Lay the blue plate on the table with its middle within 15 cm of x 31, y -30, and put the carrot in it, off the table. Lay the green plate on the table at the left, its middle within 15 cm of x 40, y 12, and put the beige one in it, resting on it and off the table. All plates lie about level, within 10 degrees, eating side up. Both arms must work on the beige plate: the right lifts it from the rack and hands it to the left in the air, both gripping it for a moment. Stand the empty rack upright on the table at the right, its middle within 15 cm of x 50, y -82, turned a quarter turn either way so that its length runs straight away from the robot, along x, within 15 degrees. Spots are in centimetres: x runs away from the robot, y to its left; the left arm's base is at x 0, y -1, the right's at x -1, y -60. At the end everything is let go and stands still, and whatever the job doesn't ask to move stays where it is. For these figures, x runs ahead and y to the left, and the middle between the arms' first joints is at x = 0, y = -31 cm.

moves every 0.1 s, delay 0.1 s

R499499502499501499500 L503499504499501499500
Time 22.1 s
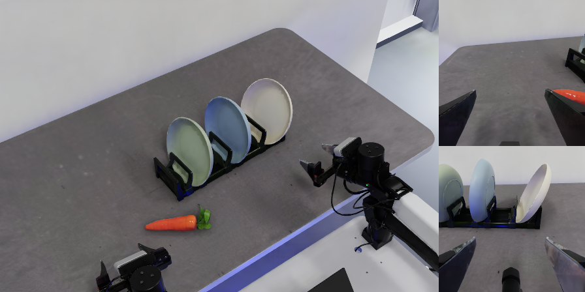C546 R565756494433525570573508567087 L447754415449525582586505551088

R498498504499503498500 L505498508499502498500
R497493510498507496500 L511491518499505496500
R496486516497510495500 L515486526499508494500
R494480523495514493492 L523482539497511491490
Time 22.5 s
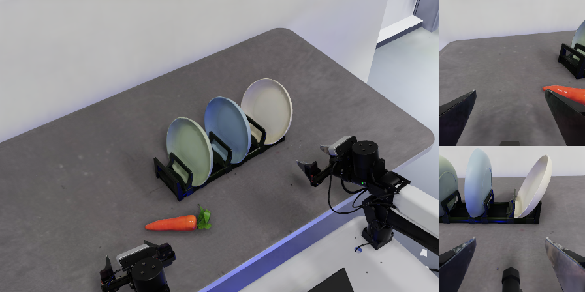C546 R564757496439534572578506563087 L451754421457533584590502544088

R492479528494518491492 L528480547496513489490
R491478533493521489489 L533478555496515486489
R491479535491524487493 L536479558495517484494
R490481534489524486490 L540481560494519483491
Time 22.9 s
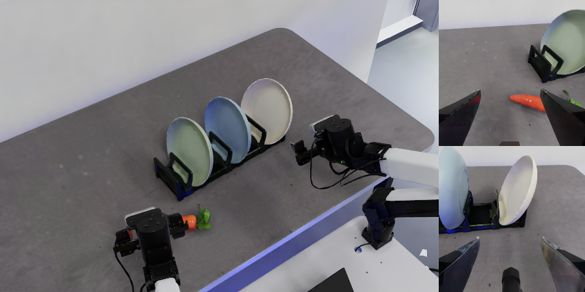C546 R559749507464550578590498543074 L463748442481546587596489527073

R492485533489524485493 L542483560493520483494
R493488532488524485491 L543487559491520483492
R493489531488524484494 L543488558491520482494
R494490529488524484492 L542489555491519483492
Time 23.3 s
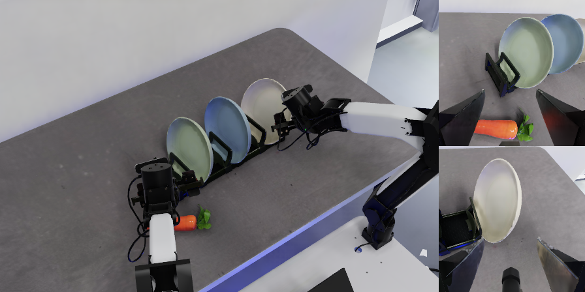C546 R553743520498566575597483517063 L478742466514555582595469505062

R496491527489523484495 L542489553491519483494
R501494518492517488495 L532493538493515487495
R504497511494512491500 L523498524494510491500
R504498505497507495500 L512500510496505496500
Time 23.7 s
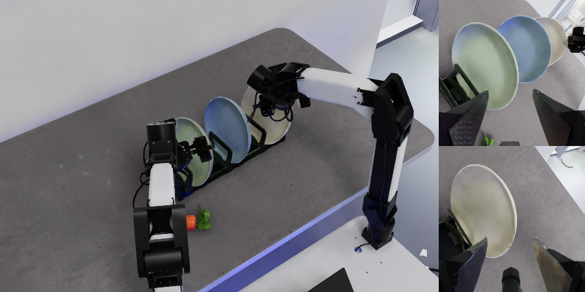C546 R551740528522572565596470500057 L489738482536557574589454492055

R504499502499504497500 L506501503498503498500
R503499501 L503502500
R501499502 L502502501
R501500502 L501502501
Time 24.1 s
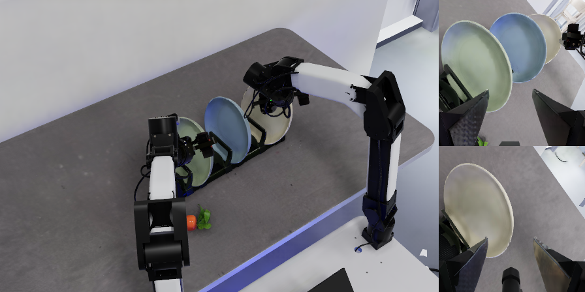C546 R551740528526573563595468497056 L491738484540558571587452490055

R502499502 L501501501
R502499501
hold
hold
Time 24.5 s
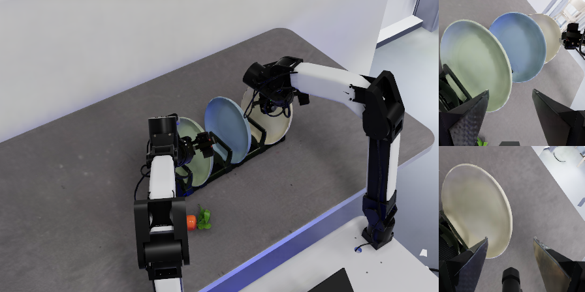C546 R552740529528573563594467496056 L491738484541558571587451490055

hold
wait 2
R502506507500500500489 L504505507501500500490
R505512513500500500489 L508510514501500499490
R507520519500500500479 L513515523501500499479
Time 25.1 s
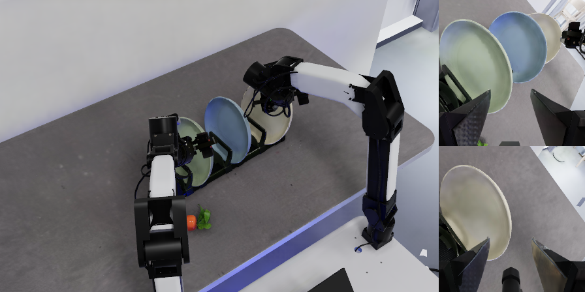C546 R553741530529572563594467495049 L492740485541558570587451489048

R506524522500499500484 L514517528502500499483
R503520518500499501486 L511513523502499500486
R500514512500498501493 L507508516501498500494
R498507505499498501473 L503501509501498500473
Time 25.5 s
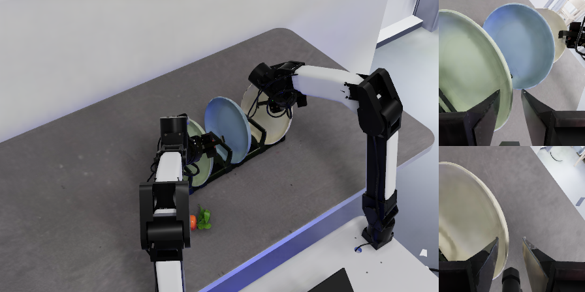C546 R556748538530572563594466494025 L497747494542557570586451488025

R498504501499498501475 L500499504501499500475
R498502500499499501489 L499499501501499500489
R500501500500499500495
R500501500500499500495
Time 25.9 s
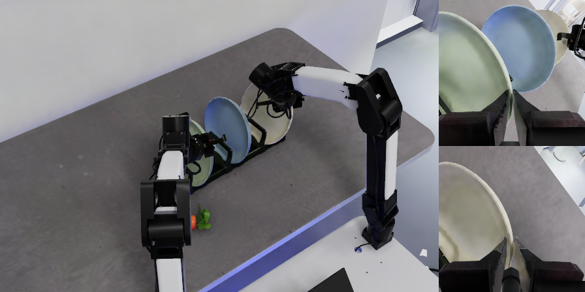C546 R555749538528572563594467495007 L497747495542557571586451489005

R500501500500499500495
R502497501 L501494502
R504492503 L502489503
R510478508 L506474506501500499496
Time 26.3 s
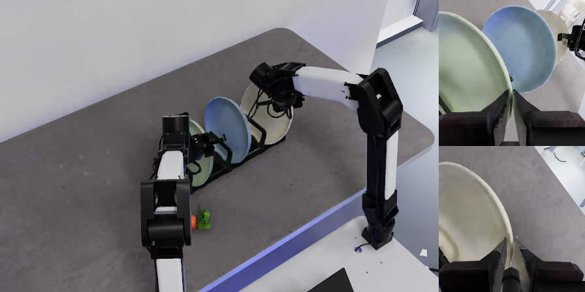C546 R555749539527573563595468496007 L497747495542557571586450490005

R517464512 L509460508
R523453516 L512452509
R523451516 L513453507
R519461512 L511464505
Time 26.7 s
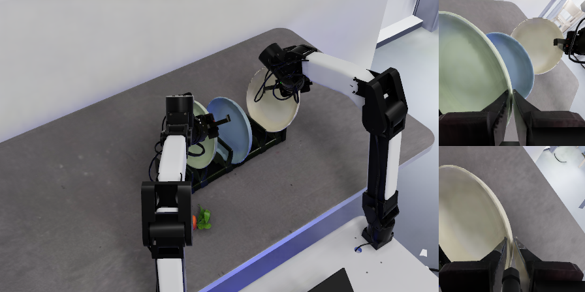C546 R562734544527573563595468496006 L501728499543554573586450487005

R514471508 L507476502
R506485503 L503492500
R500494501
R497499500 L501502500
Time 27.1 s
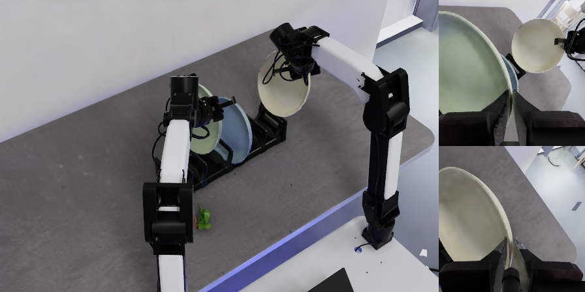C546 R566727546529572563594466495006 L503722500542555572586450488005

R497499500
R497498501
R497498501
R497498501
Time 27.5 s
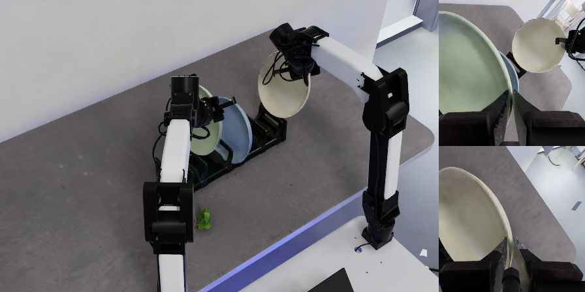C546 R566727546529573562594466496006 L503722500542556571586450488005

R498498501
R498499500
hold
hold
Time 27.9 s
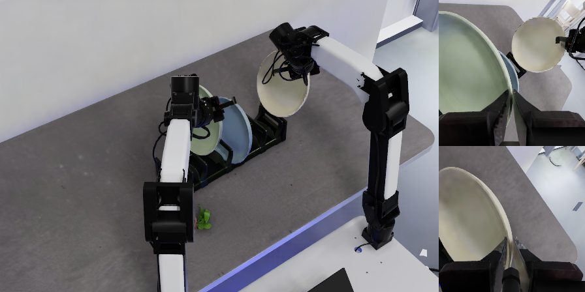C546 R565727546528573563594467496006 L503722500542556571586450488005

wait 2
R502498497497499502495 L494502494499500502496
R504497495495497504495 L488504488497500505496
R509493488490493509495 L472508473491500512496
R511491482486490513496 L460509462488500517496
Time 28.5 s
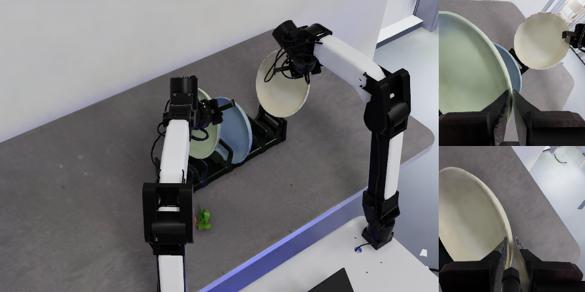C546 R566726545521578559596473501006 L499724496539562568588454491005

R512489478483488516495 L452512454485500521496
R511490476482486516496 L451513452484501522496
R509492474481485517496 L453516450483502522496
R508492473481485517496 L453516450484502521496
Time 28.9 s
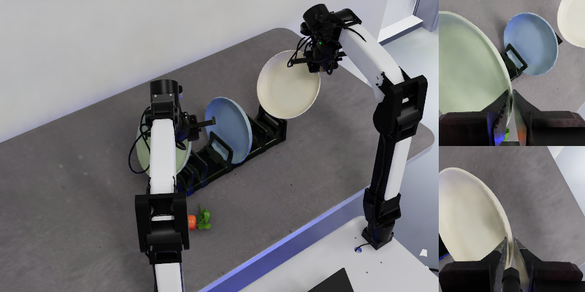C546 R572721537495590543598497517006 L481728479519582554598478498005

R502493471482486516496 L455519452485502520496
R497494469483486516496 L456522454485502519496
R488497466484487515496 L458525457486502517496
R482498465486488514496 L459526458487502516496
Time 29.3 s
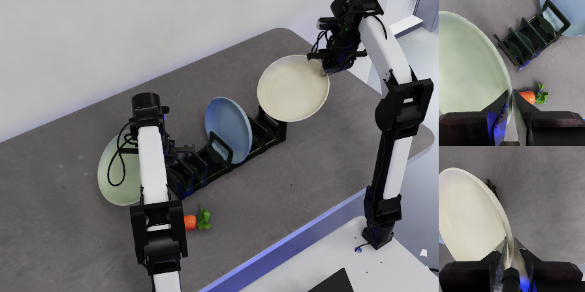C546 R573718529475594525594518528006 L466735465502592539600499498005

R474499463488490512496 L461529460488501515496
R468500461489491512496 L463530463489501515496
R460503458490493510496 L464532467491501514496
R454505457490494509496 L465533468492501513496
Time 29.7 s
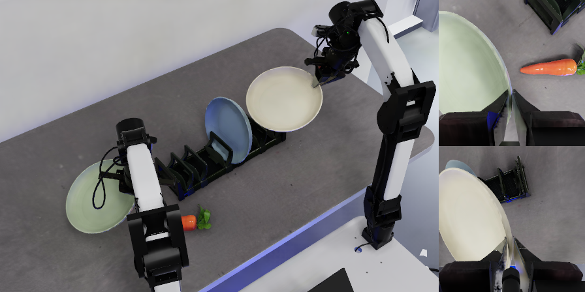C546 R562718514459591507586536535006 L450749448483596522598518496005

R447507458493496508496 L466535470493501512496
R443508457494498507496 L467535471493501512496
R441508458495499506496 L467536471494501511496
R441509459495500505496 L467536471494501511496
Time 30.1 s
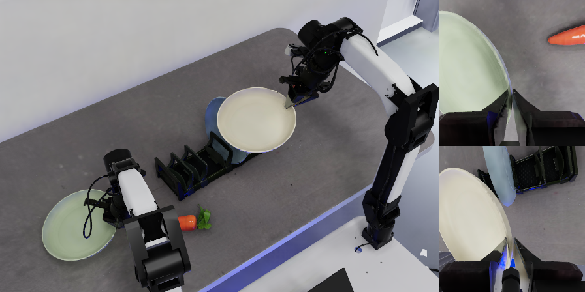C546 R541721497453588497581544539006 L439764436470595512595531492005

R442510459495500505496 L469534473494501511496
R442510459495500505496 L471533476494501511496
R443511461495500504496 L477530482495501508496
R444511463496500504496 L484527487497501506496
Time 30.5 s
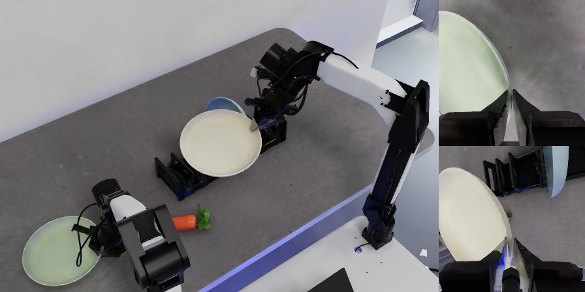C546 R519726481449586492578550538006 L428778426460591505591541489005

R459508473497500503496 L492519494499501504496
R472504482498501503496 L496513498
R486500493 L498506499
R494498498 L499502498
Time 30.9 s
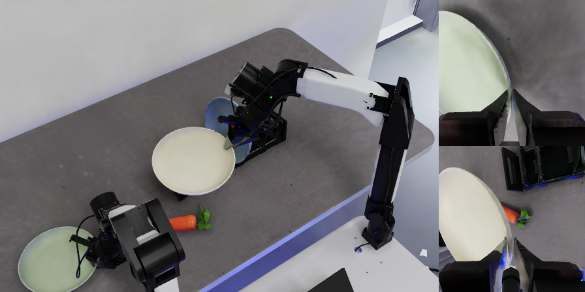C546 R508729473447584490577553537006 L426783425457590505589543487005

R498499500 L500501497499499500514
L500501496499499500514
L500501496500500500510
L501501497
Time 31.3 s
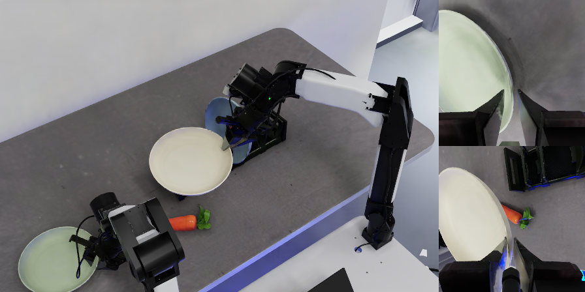C546 R507728473446584490577553536006 L426783425456590505589544488017

L501501498
hold
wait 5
L505491499
L508482499
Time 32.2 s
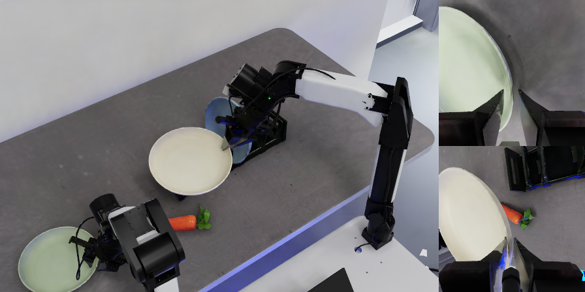C546 R507728473446584490576554536006 L426782424456590505589544487017

L519464497500506501510
L527451494501512502510
L534443492501519504511
L537443490501524505506
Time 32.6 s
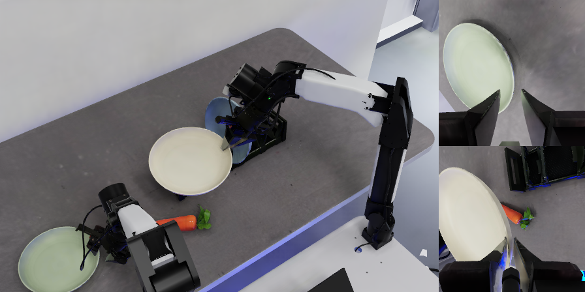C546 R507728473446584490576554536006 L435765423454588514585548477029

L538444490501526505508
L539445491501526504506
L542449495501525504509
L544453497501524505506
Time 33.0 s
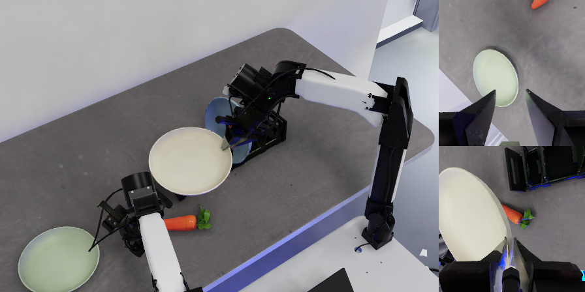C546 R507728473446584490576554536006 L451742422457583534569555453040

L547460502500523505506
L549465505501522505500
L553474512502520505500
L556479518502518505500
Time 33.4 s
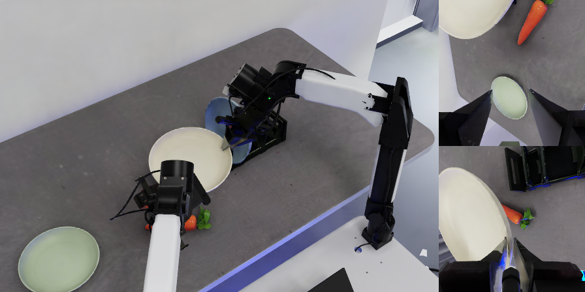C546 R507728473446584490576554536006 L472728425466580550546560435046

L556484523503517505500
L555486524504516504500
L541489518503511503500
L528491514503506502500
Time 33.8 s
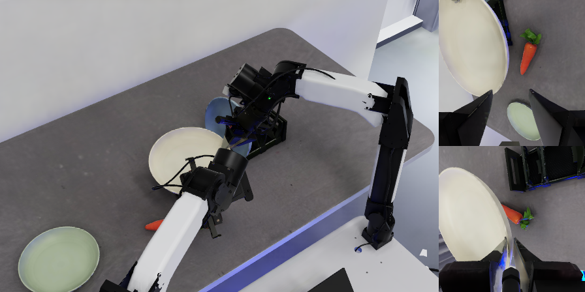C546 R507728473446584490576554536006 L493723433475578558527563427046

L512494507502502501500
L503497503
L500497501
L500497501
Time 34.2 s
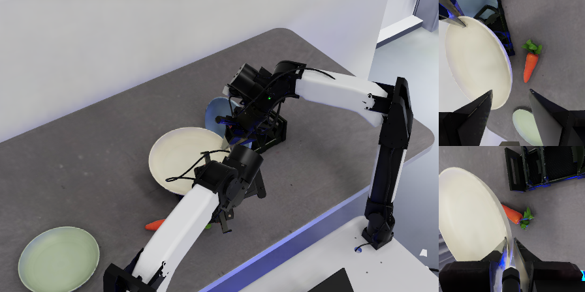C546 R507728473446584490576554536006 L497722435475577559524564427046

L500497501
L500498501
hold
hold
hold
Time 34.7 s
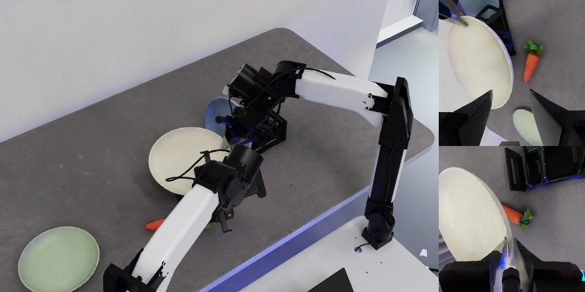C546 R507728473446584490576554536006 L496722435475576560525564428046

L500507506501500498495
L500514511501500496495
L500522517501501495483
L500525521501501495485
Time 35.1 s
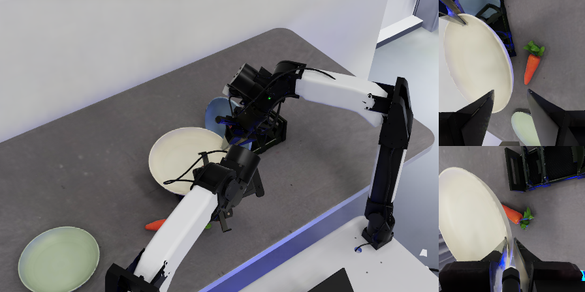C546 R507728473446584490576554536006 L496727438476576560528564429035

L500519518501502496487
L501513514501502498494
L501506507501501499475
L501503503500501500477
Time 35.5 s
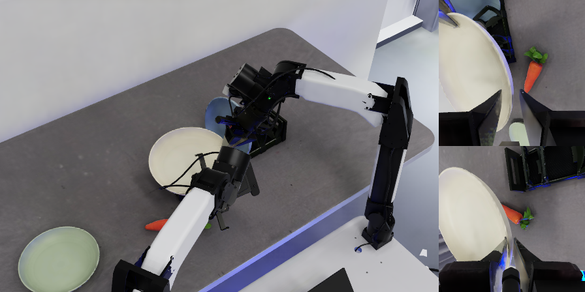C546 R507728473446584490576554536006 L495732443479576561530565430009

L501502501500501500491
L501502500500501500494
L501501500500501500494
L501501500499501500494
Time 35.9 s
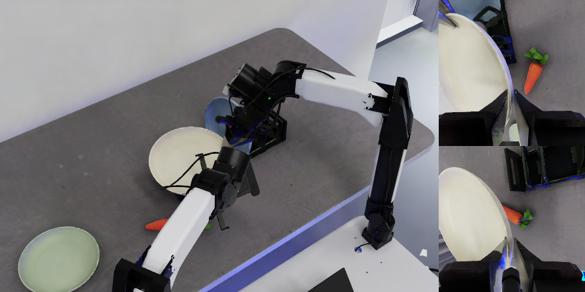C546 R507728473446584490576553536006 L495732443479576561530565430007

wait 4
R501499500500499500522
R501498500500499500522
R506492501500500499522
R512488503500500498509 L498498501
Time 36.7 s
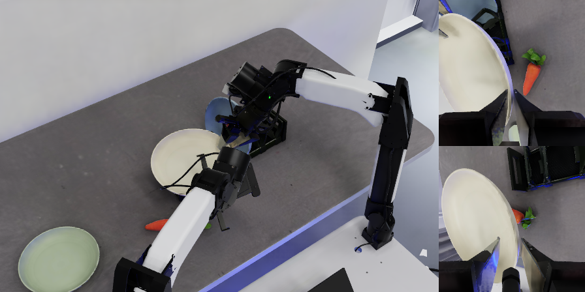C546 R506727472445583489575555537027 L496733443480578560528563428007

R523488518503500496509 L491500499501496499494
R532490532505499495506 L484502497501493499494
R538498546508498493500 L468507493500485499494
R539504551510497491500 L455510489499479499494
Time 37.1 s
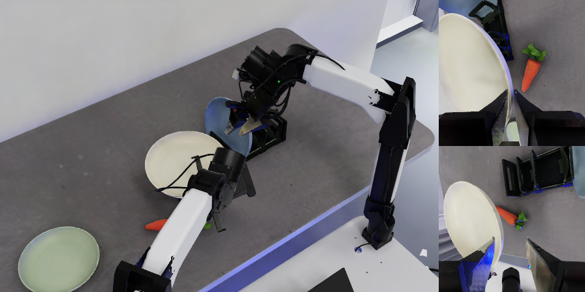C546 R516721484447585493577551539038 L490735442476578558535562430007

R539508554510496490500 L445512486498475499494
R540510555510495490500 L442513485498474499494
R541512554511495490500 L443516484499473499494
R540514552511495490500 L444518484499474499494
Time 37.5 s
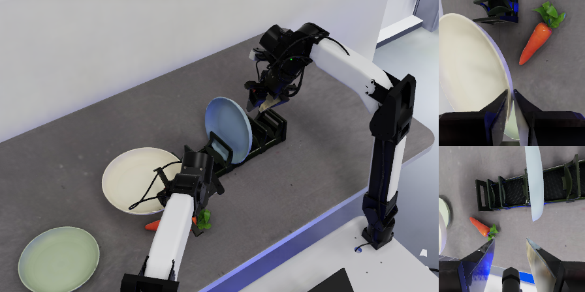C546 R529723505455589502579539547038 L468741436460581543557559443007

R539518551510495491500 L445521486499474499494
R539521551510495491500 L445525488499475499494
R539524551511496491500 L447532488499476499494
R538526551511496491500 L448535488500476499494
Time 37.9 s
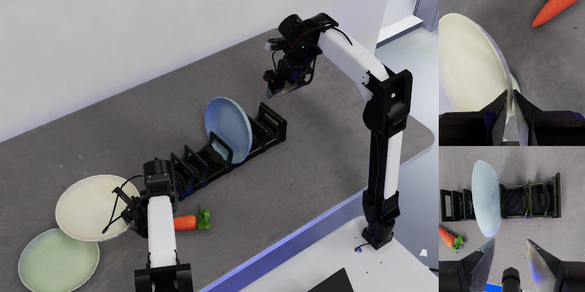C546 R543729525463592513580525554038 L446752430450583524574556462007

R536527548510496491500 L451537490500477499494
R535527545509496491500 L452537491500478500494
R526520532507496493500 L465527493501484500494
R518514522505497495500 L476517496502489501494
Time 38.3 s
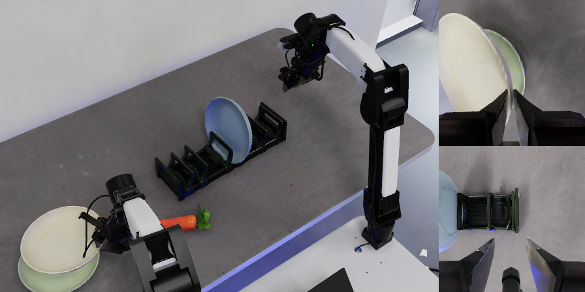C546 R554737541470593521580513559038 L430765426447585509582553480007

R509508509502498497500 L488507499502494501494
R505506502 L494502500501497501494
R504505499 L498500500
R504505499
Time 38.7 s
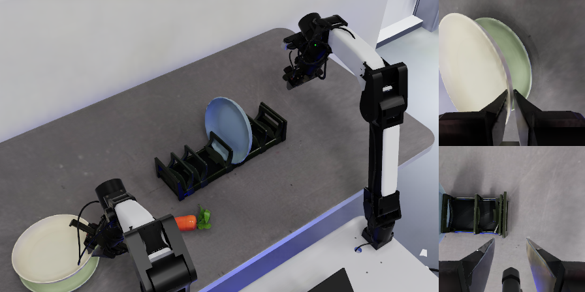C546 R557739545471592524578509562038 L426768425447584506583554486007

R504505499 L498499500
R504504499 L498499500
R502503499
R502503499
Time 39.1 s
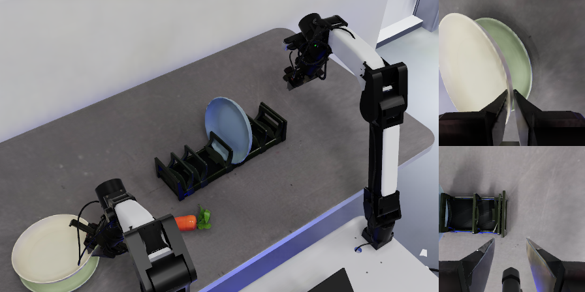C546 R557739545471593524579508561038 L426768425447584506583554487007

R501502499
hold
hold
hold
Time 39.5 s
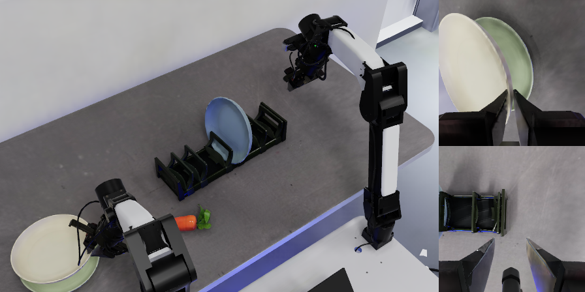C546 R558740544472593523579508561038 L426768425446584506583554487007

hold
L500506500500500502494
L500513500501499503494
L501521500501499504494
L500524501501499504494
L500518502
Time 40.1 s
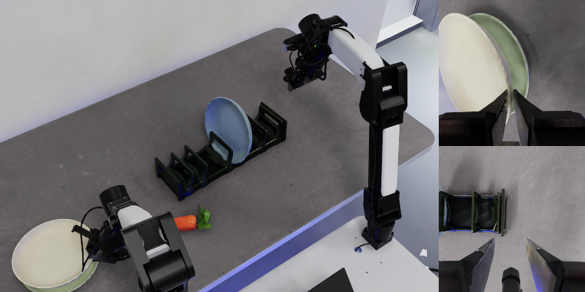C546 R558740544472593523579508561038 L426775424443582505581558488007

L499512502
L500505502
L501503501
L501501500500501500514
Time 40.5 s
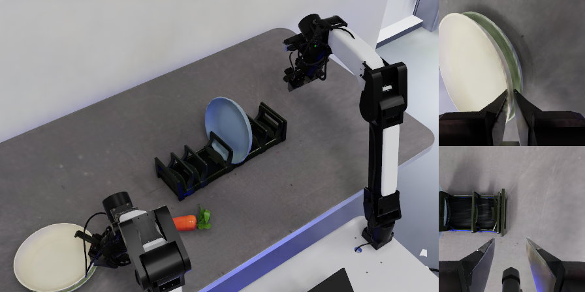C546 R558740544472593523579508561038 L426778425441581506580559489007

L501501500500501500509
L501501499500501499505
L502501499
L502501500
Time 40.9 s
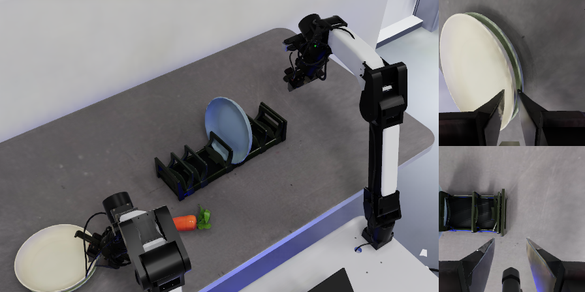C546 R558740544472593523579508561038 L425778425441581506580559490015

hold
hold
hold
hold
hold
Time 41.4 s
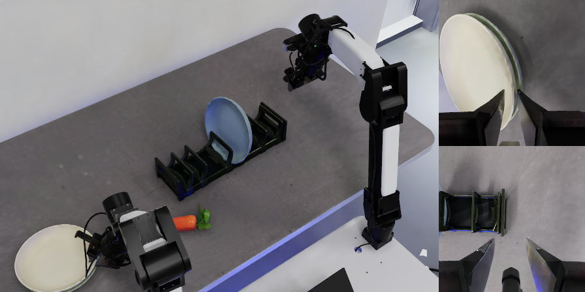C546 R558740544472593523579508561038 L426778425442581507580559489015

hold
L505492499
L509484498
L523476511503500495508
L534471523507500490508
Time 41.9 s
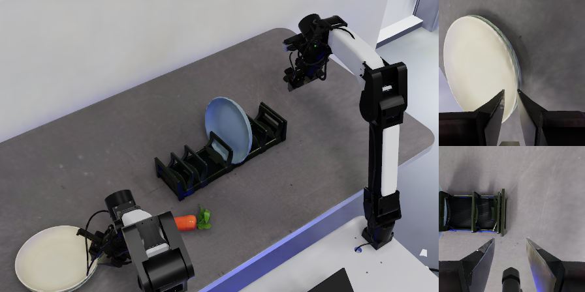C546 R558740544472593523579508561038 L429772426443582508581558489018

L544473534510500483511
L548477539511500479507
L551479542512501478509
L552480542512501477506
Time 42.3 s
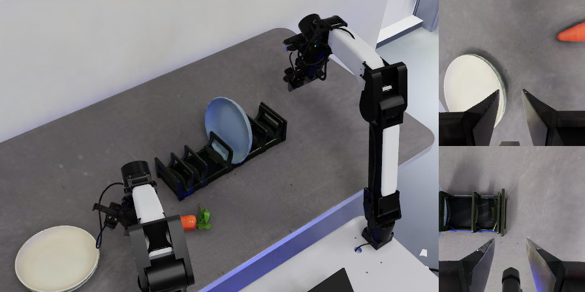C546 R558740544472593523579508561038 L444762440460589521590542494030

L551480543512500477509
L551480544512500477506
L552481544512501477508
L553481545513501478505
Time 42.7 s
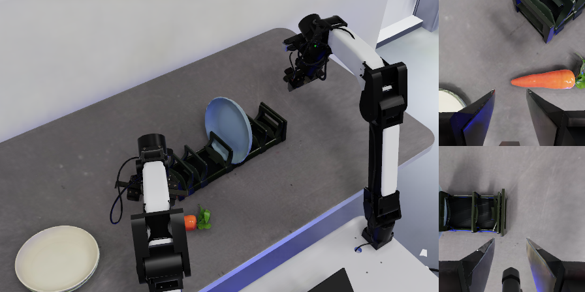C546 R558740544472593523579508561038 L465753459489592539599513497042

L553481546513501478505
L553481548514501478500
L554482549514501477500
L554483549514501477500
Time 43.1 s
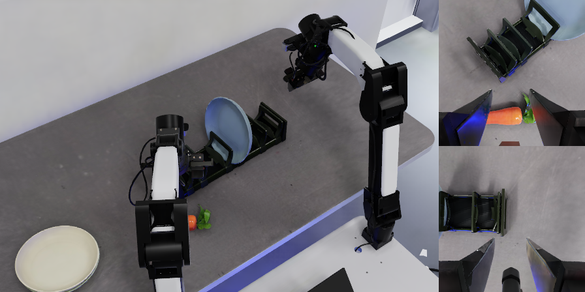C546 R558740544472593523579508561038 L485746476515583553599485495047

L555483549514501477505
L555482549514501478505
L553482547514501479505
L550482545514501479500
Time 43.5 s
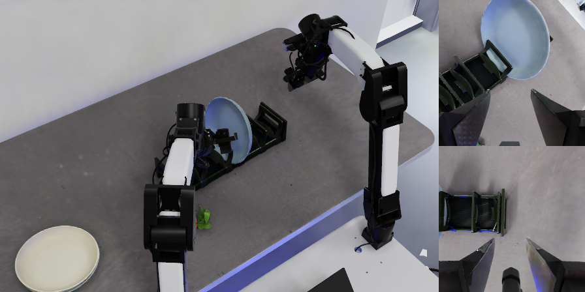C546 R558740544472593523579508561038 L505741493537566566591460489052

L537487535511501484500
L525490524508501489500
L512494513504500494500
L506497507502500497500
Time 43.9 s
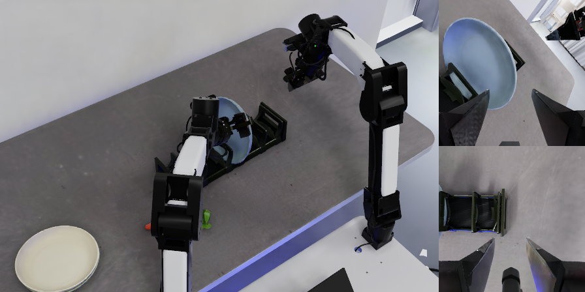C546 R558740544472593523579508561038 L515738503546553571584448484054

L503500504
L502501503
L502501502
L502501502
L502501502
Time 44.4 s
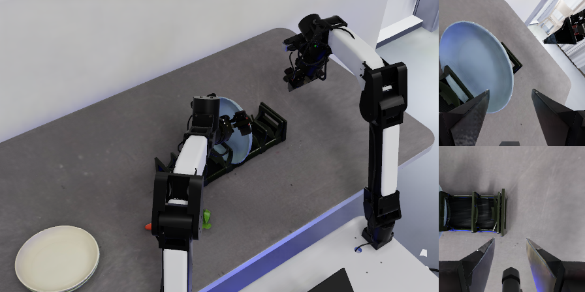C546 R558740544472593523579508561038 L515737503547552572583447484054

L502501501
hold
hold
hold
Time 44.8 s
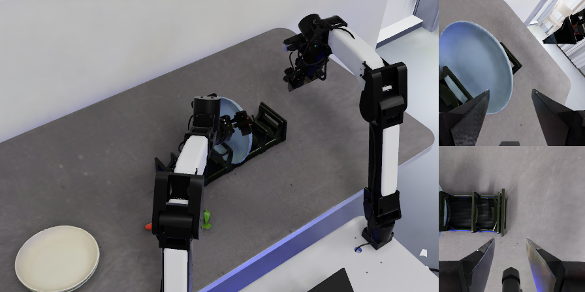C546 R558740544472593523579508561038 L516738503547552572583447484054

hold
L505504507500499500491
L510508513500498500491
L514514520501498500479
L515516525501497500483
L510513521501498500487
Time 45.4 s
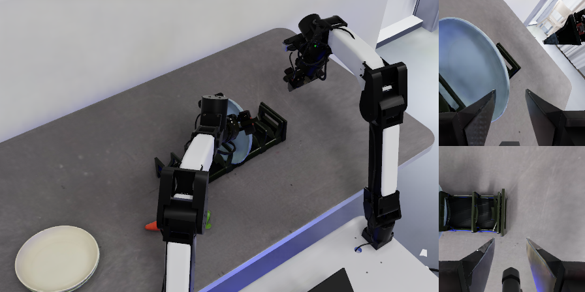C546 R558740544472593523579508561038 L522742510547551572583446484030

L506508514500498500494
L501502507500499500473
L499501503500499500475
L499501501500499500490
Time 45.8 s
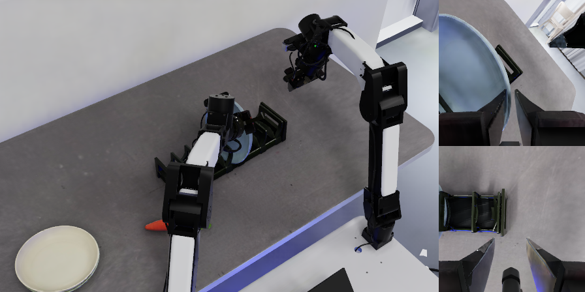C546 R558740544472593523579508561038 L523745514545551573583446486008

L501499500501500500495
L500499501501500500495
L500499501501500500495
L502494501
L502489502501500499495
L505473504502500498495
L508458506503501497495
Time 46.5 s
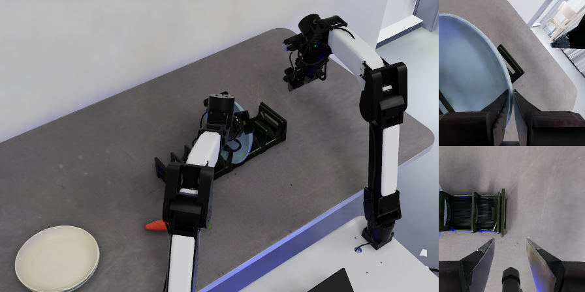C546 R558740544472593523579508561038 L523743514545551573583446487005

L510449506502501498495
L511450505
L508465502
L504478501497500501495
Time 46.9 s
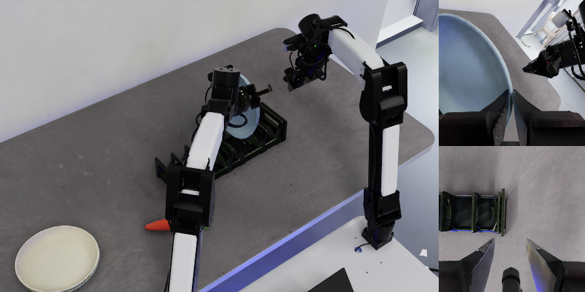C546 R558740544472593523579508561038 L528720518548546575581444482005

L500494500497499502495
L498502499497499501495
L498503499
L498501500
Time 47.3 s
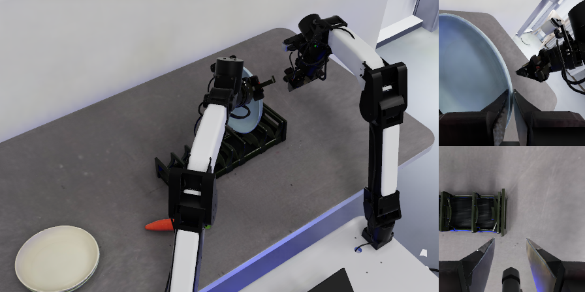C546 R558740544472593523579508561038 L528719518547548574581444484005

L498500500
L498501500
L498501500
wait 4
L499502494500502503495
L500504488500504506495
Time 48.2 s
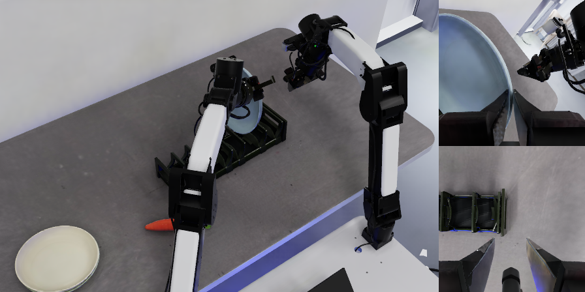C546 R558740544472593523579508561038 L528720517547550573582445485005

L501506474500509513495
L503506463501513519495
L505508456500515522495
L505511454500516523495
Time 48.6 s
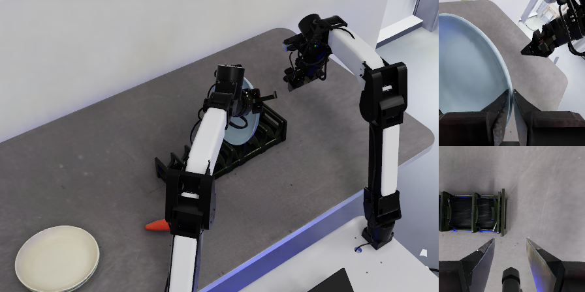C546 R558740544472593523579508561038 L528724505545560566589462474005

L503514454499517524495
L502514455500517524495
L501516456500517524495
L502517458500517524495
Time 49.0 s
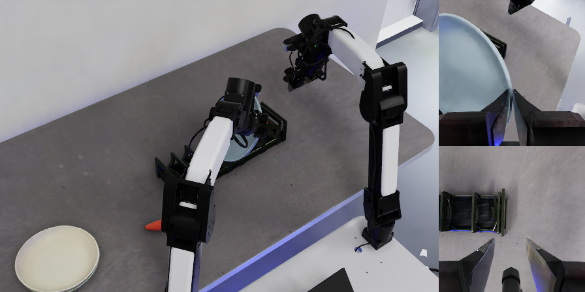C546 R558740544472593523579508561038 L529730488538574556589488455005

L501520460499516524495
L501522461499516524495
R494501496 L500523464499516524495
R487503493 L500524466499516524495
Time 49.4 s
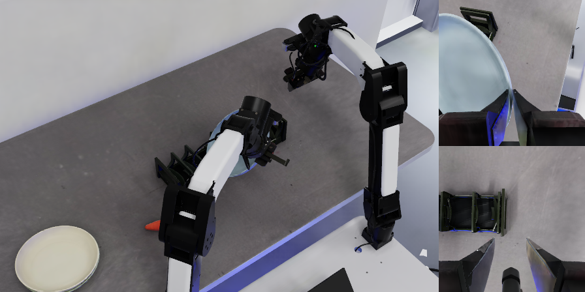C546 R557740544472593523579508561038 L531739473524585547577513437005

R471507484 L499527468499516523495
R458509478 L499529469499516523495
R450511474 L499529471500516523495
R448512474501503500500 L500529473500516523495
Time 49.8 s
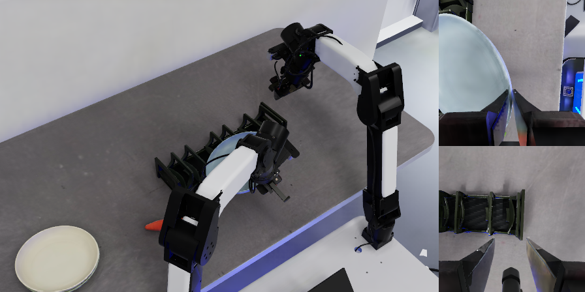C546 R542744535472594522577508563038 L531752460507591541555531422005

R451514475501504500500 L500527475500515522495
R453517477501504500500 L499527476500515522495
R456520479500503500500 L499520483500511516495
R458521480 L499514489500507511495
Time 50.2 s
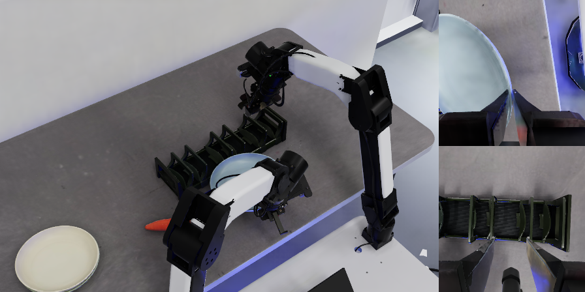C546 R525749526473594523578507563038 L531761452492591540532541414005

R462520482501503501500 L499505496501503505495
R465518484501503501500 L500501498
R475513490501503501500
R484509495
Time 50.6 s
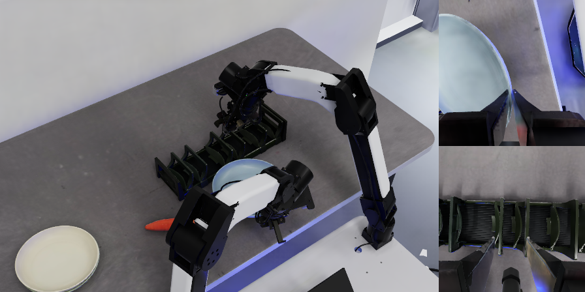C546 R510758517473594522578508562038 L531764450488591541525543413005

R493502501
R497500502
R500499503
R500500503
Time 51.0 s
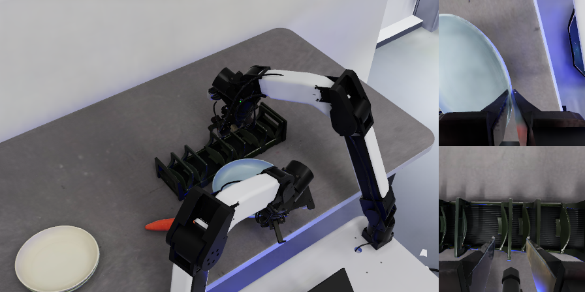C546 R508759517473594523579508561038 L531764450488590541525543413005

R500500502
R500499502
R500500502
hold
hold
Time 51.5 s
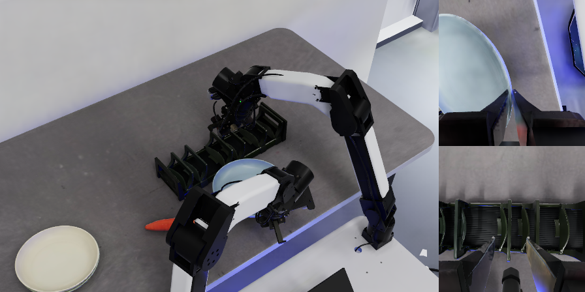C546 R508759517473593524579507560038 L531764450487590541525543413005

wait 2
R497509502500500500495 L499504500
R494517503500500500495 L499508500
R492528505500501499489 L500518501
R490534505500501499491 L501526502502500500495
R492528505500500500491 L501532502
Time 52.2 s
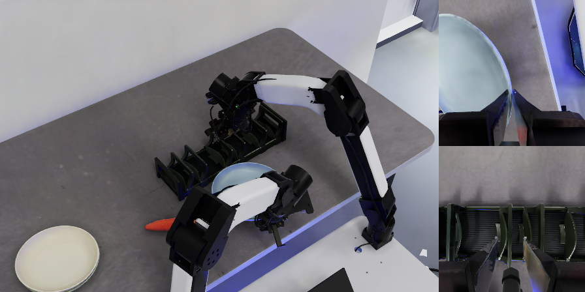C546 R505768519474593525580507560026 L530770449487590541524543413005

R494518504500500500495 L502533503
R496507501500500501477 L503528503
R499503499500499500479 L503523503
R500501499500499500492 L502516503
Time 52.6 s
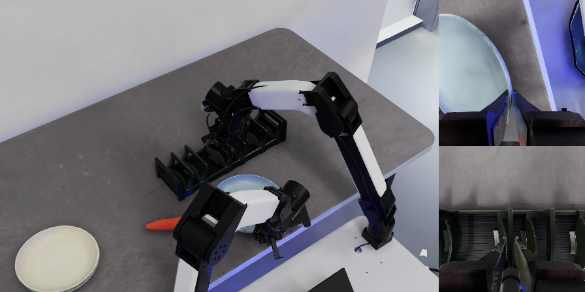C546 R504772520474593525580507559007 L530780449486590541524543413005

L502512502
L501506501
L501504500
R500495499 L500504499499500500514
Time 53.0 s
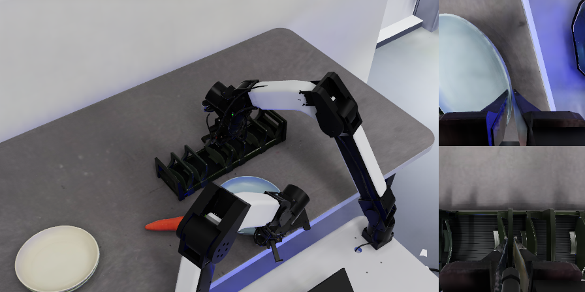C546 R503772520474593525580506560005 L531782450487589543525545414005

R500490499 L500504499499500500514
R500477498 L500504499499500500509
R499463499 L501504499
R496452502 L501503499
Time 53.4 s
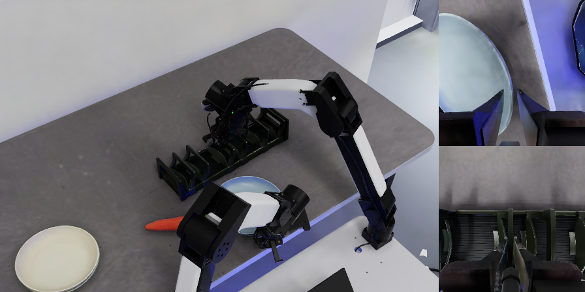C546 R505769519477595522580505560005 L531783450486589543524545414017

R496447503502500503496 L501502499
R497455501502500503496
R499465500
R500479500
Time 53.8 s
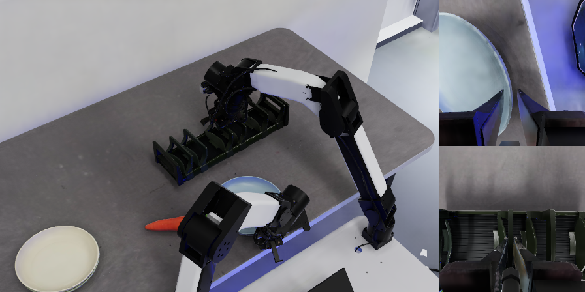C546 R504754520476594523580506560005 L531783450486589543524545414017

R499487501
R498490501
R497489502
R496489502502500503496
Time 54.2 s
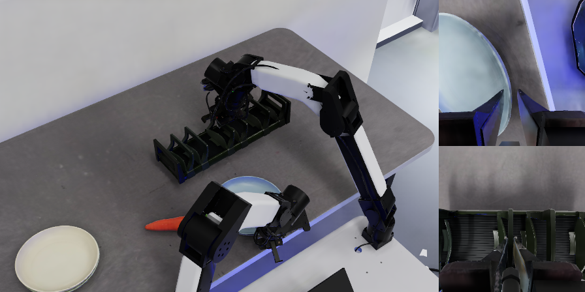C546 R504753520476594523580506560005 L531783450486589543524545414017

R497491502
R498494501
R498496501
R498497501
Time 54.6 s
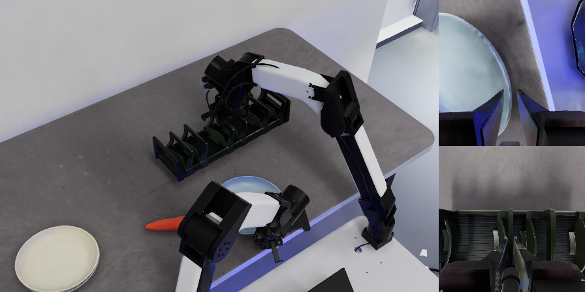C546 R504752520475594524580506560005 L531783450486589543524545414017

R499498501
hold
hold
hold
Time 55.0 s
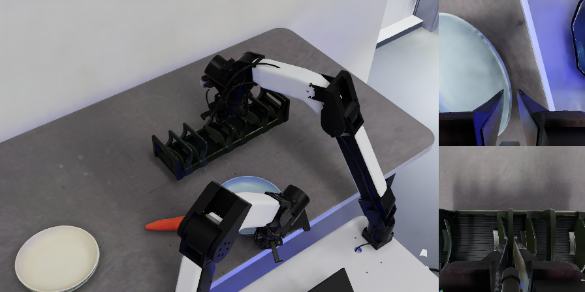C546 R504751521474593524580506560005 L531783450486589543524545414017

R505500504500504500496 L501491496500500500504
R510500508500507500496 L502481492
R523501518500515500496 L489469494496502499514
R536502527500522499496 L475462498492502498512
R544502534500527498496 L454466506486504498521
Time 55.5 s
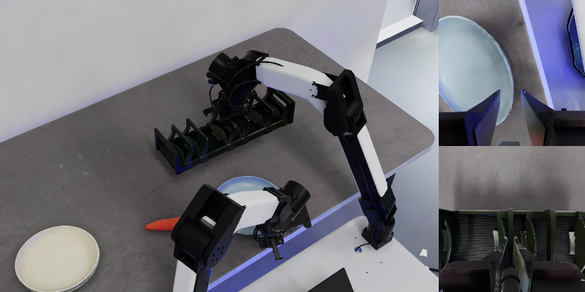C546 R508751524476593526586508551005 L529776448488591540524542412029

R545502534501528498496 L443472510483506498515
R544503531500528499496 L439482510482508498518
R544504530499528499496 L441489507482509498511
R544505531499528499496 L444498505483509498511
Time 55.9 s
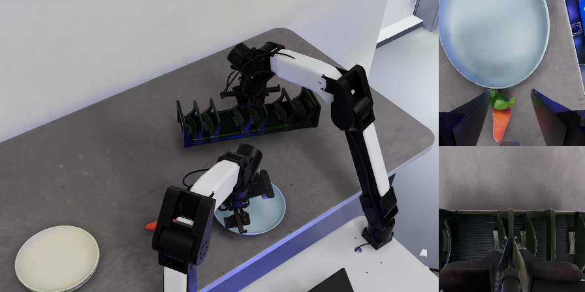C546 R526751538488593534599508514005 L505765455494598520521521405056

R546506531500528498496 L445506503484508498506
R546507531500528497496 L448509502486507497508
R545509531499528497496 L450510502487507497506
R546510530499528497496 L464507500490506497505
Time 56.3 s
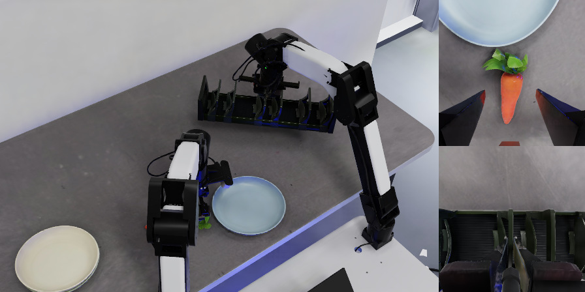C546 R539751549499593537598508484005 L486768457497600505517505402066

R547510529499528497496 L477505498492505498500
R547511529499528497496 L492501498496503498500
R547513529499528497496 L498500497497502499500
R546517527499527497496 L501500496
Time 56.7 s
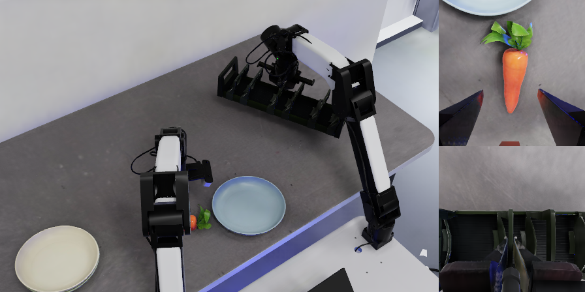C546 R555754561511593535587509451005 L477770458498600498513498401069

R546520525498527496496 L501500496
R542528522498524496496 L501500496
R540535519498522496496 L501500496
R529536511498516496496 L501500498
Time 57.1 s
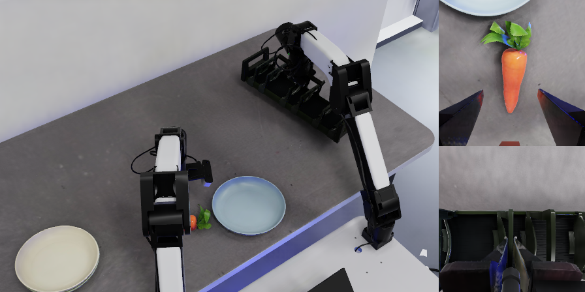C546 R571763573522593528565508424005 L477770458498600497512497401069

R519532507498511497496
R511523502499505497496
R506518498499502497496
R505511497498501496496
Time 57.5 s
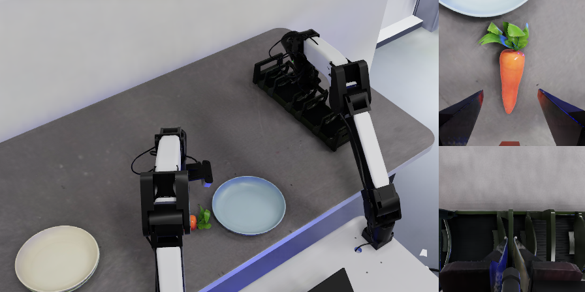C546 R574772575524593527558508419005 L477770457499600496512496401069

R506506496498501497496
R506505496498501497520
R506505496498501497520
R506506495497501497514
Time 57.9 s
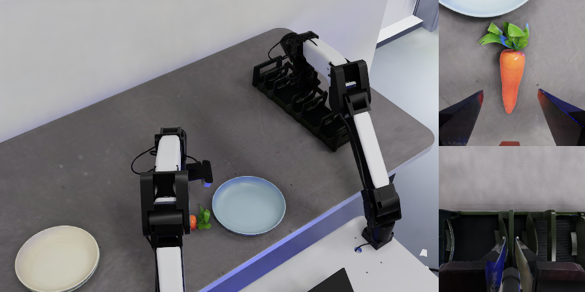C546 R574771576524593529558510419022 L477770457499600496512496401069

R507510492496501497500
R505510493496501497500
R504507495497500498500
R502503497
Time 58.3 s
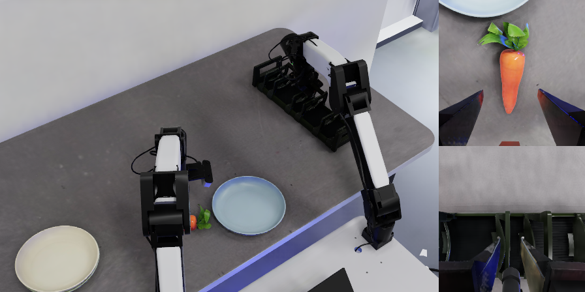C546 R575772575526593527558507419024 L477770457499600496512496401069

R501502498
R501502499
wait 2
R498492497 L503509500500502500500
R496484495 L505519500500504500500
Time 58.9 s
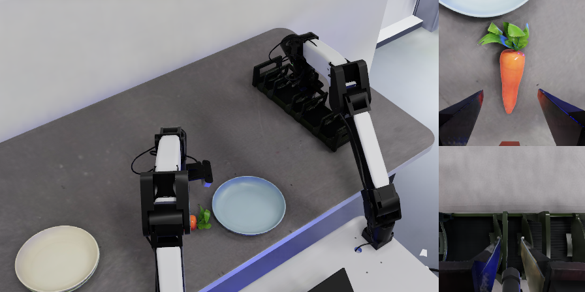C546 R576773574527593525558505418024 L478770457499600496511496401069

R494469488500500500510 L507531500501506500488
R495456483501500500510 L507536501501506500488
R497460484501501500508 L504528503502504500490
R499471488 L502519504
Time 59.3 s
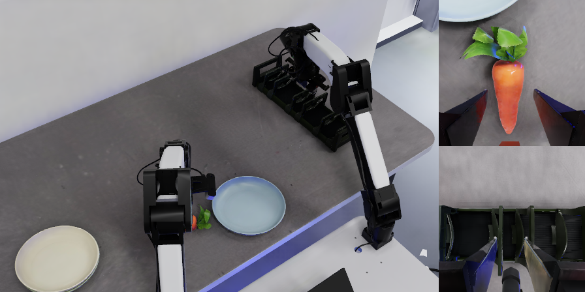C546 R574759570527593526558506419034 L480783456499600495505495400056

R501488493 L501509503502501500460
R501495497 L501504501501500500460
R499496500 L501501501500500500460
R499496500 L501501501500500500464
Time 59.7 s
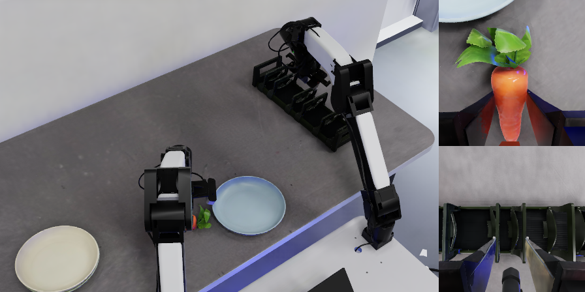C546 R575758568528593524558504418036 L480784457499600497504497400036

R499496500 L501501500500500500465
R499496500 L500501500500500500465
R499497500 L500493500
L501486500
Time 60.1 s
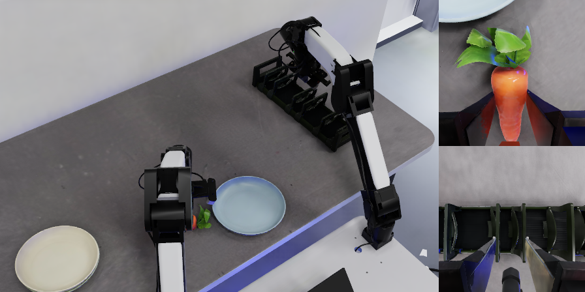C546 R575757568528593525557505418036 L480784457499600496504496400036

L500471500
L500460499
L500464498
L500474496
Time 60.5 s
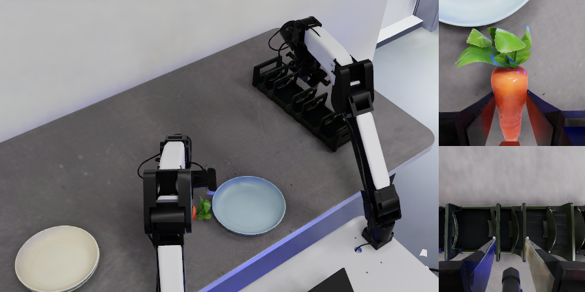C546 R574757568528593525557505418036 L480774458499600497504497400036

L500487496
L500493497
L500496498
L500496499
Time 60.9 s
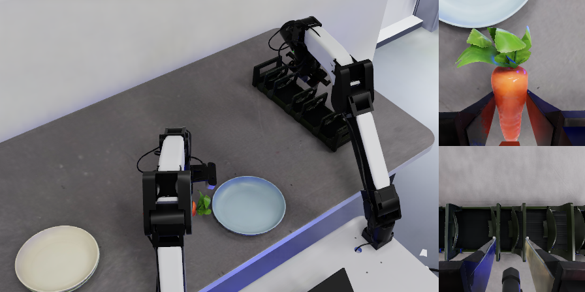C546 R574757568528593525557505418036 L480770457499600496504496400036

L500496500
L500497500
L500498500
hold
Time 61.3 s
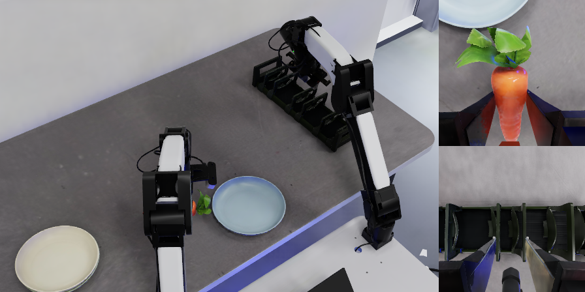C546 R574757568528593525557505418036 L480770457499600496504496400036

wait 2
L507499502
L515499504
L534501509
L547503513
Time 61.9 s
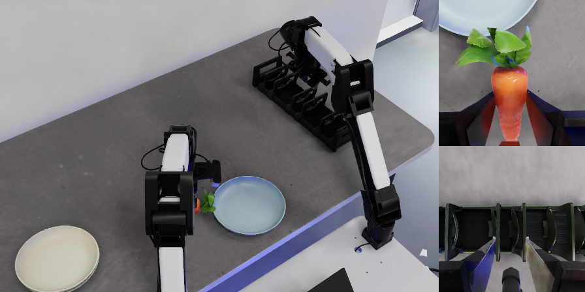C546 R574757568528593525557505418036 L486768459499600498503498400036

L557504515
L559504515
L558506515
L556509514
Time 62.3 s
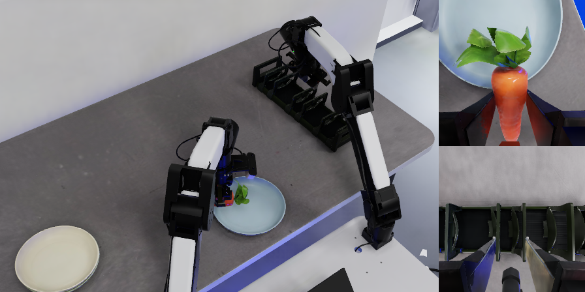C546 R574757568528593525557505418036 L507769465499600498502498400036

L548518512
L543526510
L527530508
L515531505
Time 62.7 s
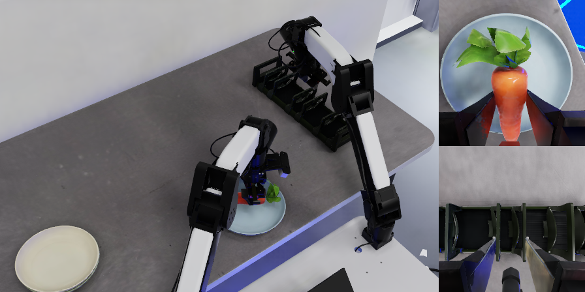C546 R574757568528593525557505418036 L528776470499600496503496400036

L504523505
L500517504
L499510502
L499507501
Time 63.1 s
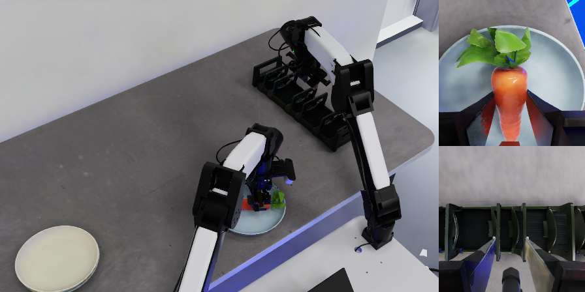C546 R574757568528593525557505418036 L529781471499600496504496400036

L499506501500500501517
L499506501500500501517
L499506501500500501513
L498506501
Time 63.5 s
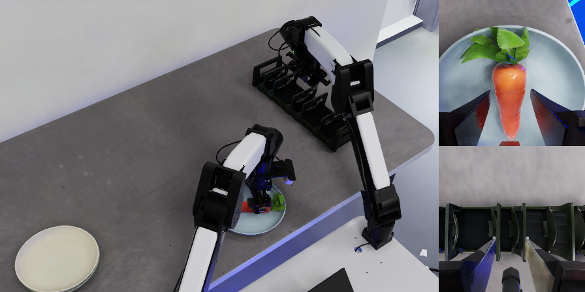C546 R574757568528593525557505418036 L529782471499600496504497400051

L498504501
L499503500
hold
hold
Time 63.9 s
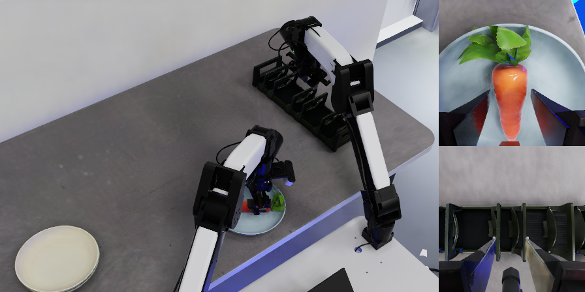C546 R574757568528593525557505418036 L529783471498600496504496400051

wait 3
L500491500501500499500
L500481501502500499500
L493467494505500498510
L486456486506500497510
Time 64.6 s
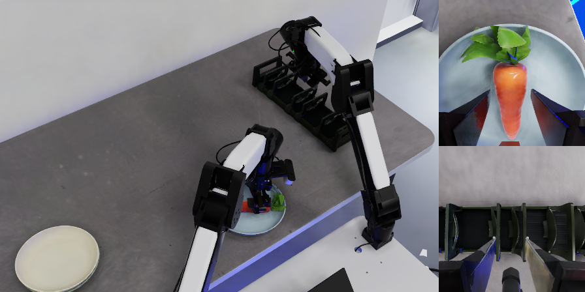C546 R574756568528593525557505418036 L528778469499600498504498400055

L474456476508500497510
L465462467509500497505
L465468467508501498506
L468472472509501498500
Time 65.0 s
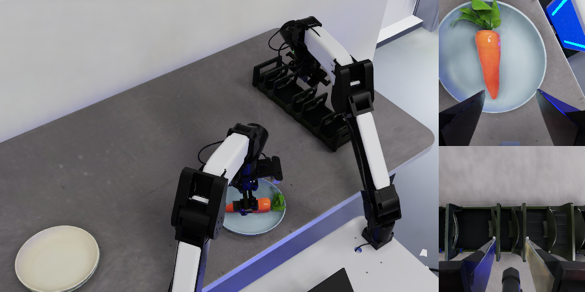C546 R574756568528593525557505418036 L516763457502600507505507400066

L478481481506501498500
L486486488504501499500
L494493495503501499500
L498496498
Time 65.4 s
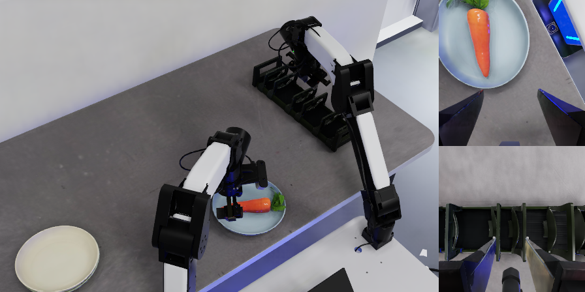C546 R574756568528593525557505418036 L510758451503599512505512401068

L500496501
L500496501
L500496501
L500496501
L500497501
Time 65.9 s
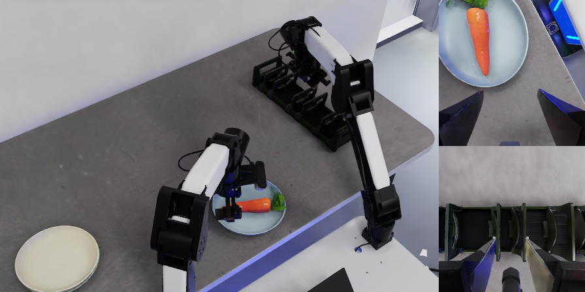C546 R574756568528593525557505418036 L509758451503599513504513401068

L500498501
hold
hold
hold
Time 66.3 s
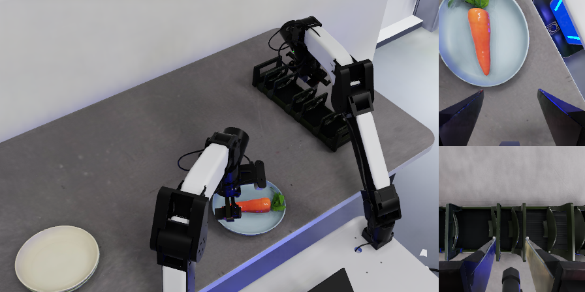C546 R574756568528593525557505418036 L509758451503599513504513401068

hold
hold
hold
hold
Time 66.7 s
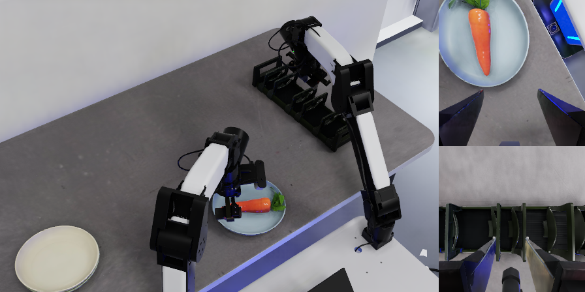C546 R574756568528593525557505418036 L509757451503599513504513401068

hold
hold
hold
hold
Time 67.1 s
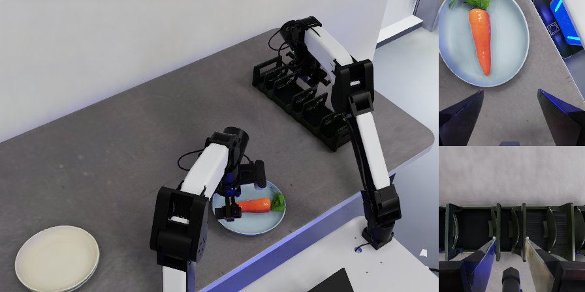C546 R574756568528593525557505418036 L509757451504599513504513401068

done
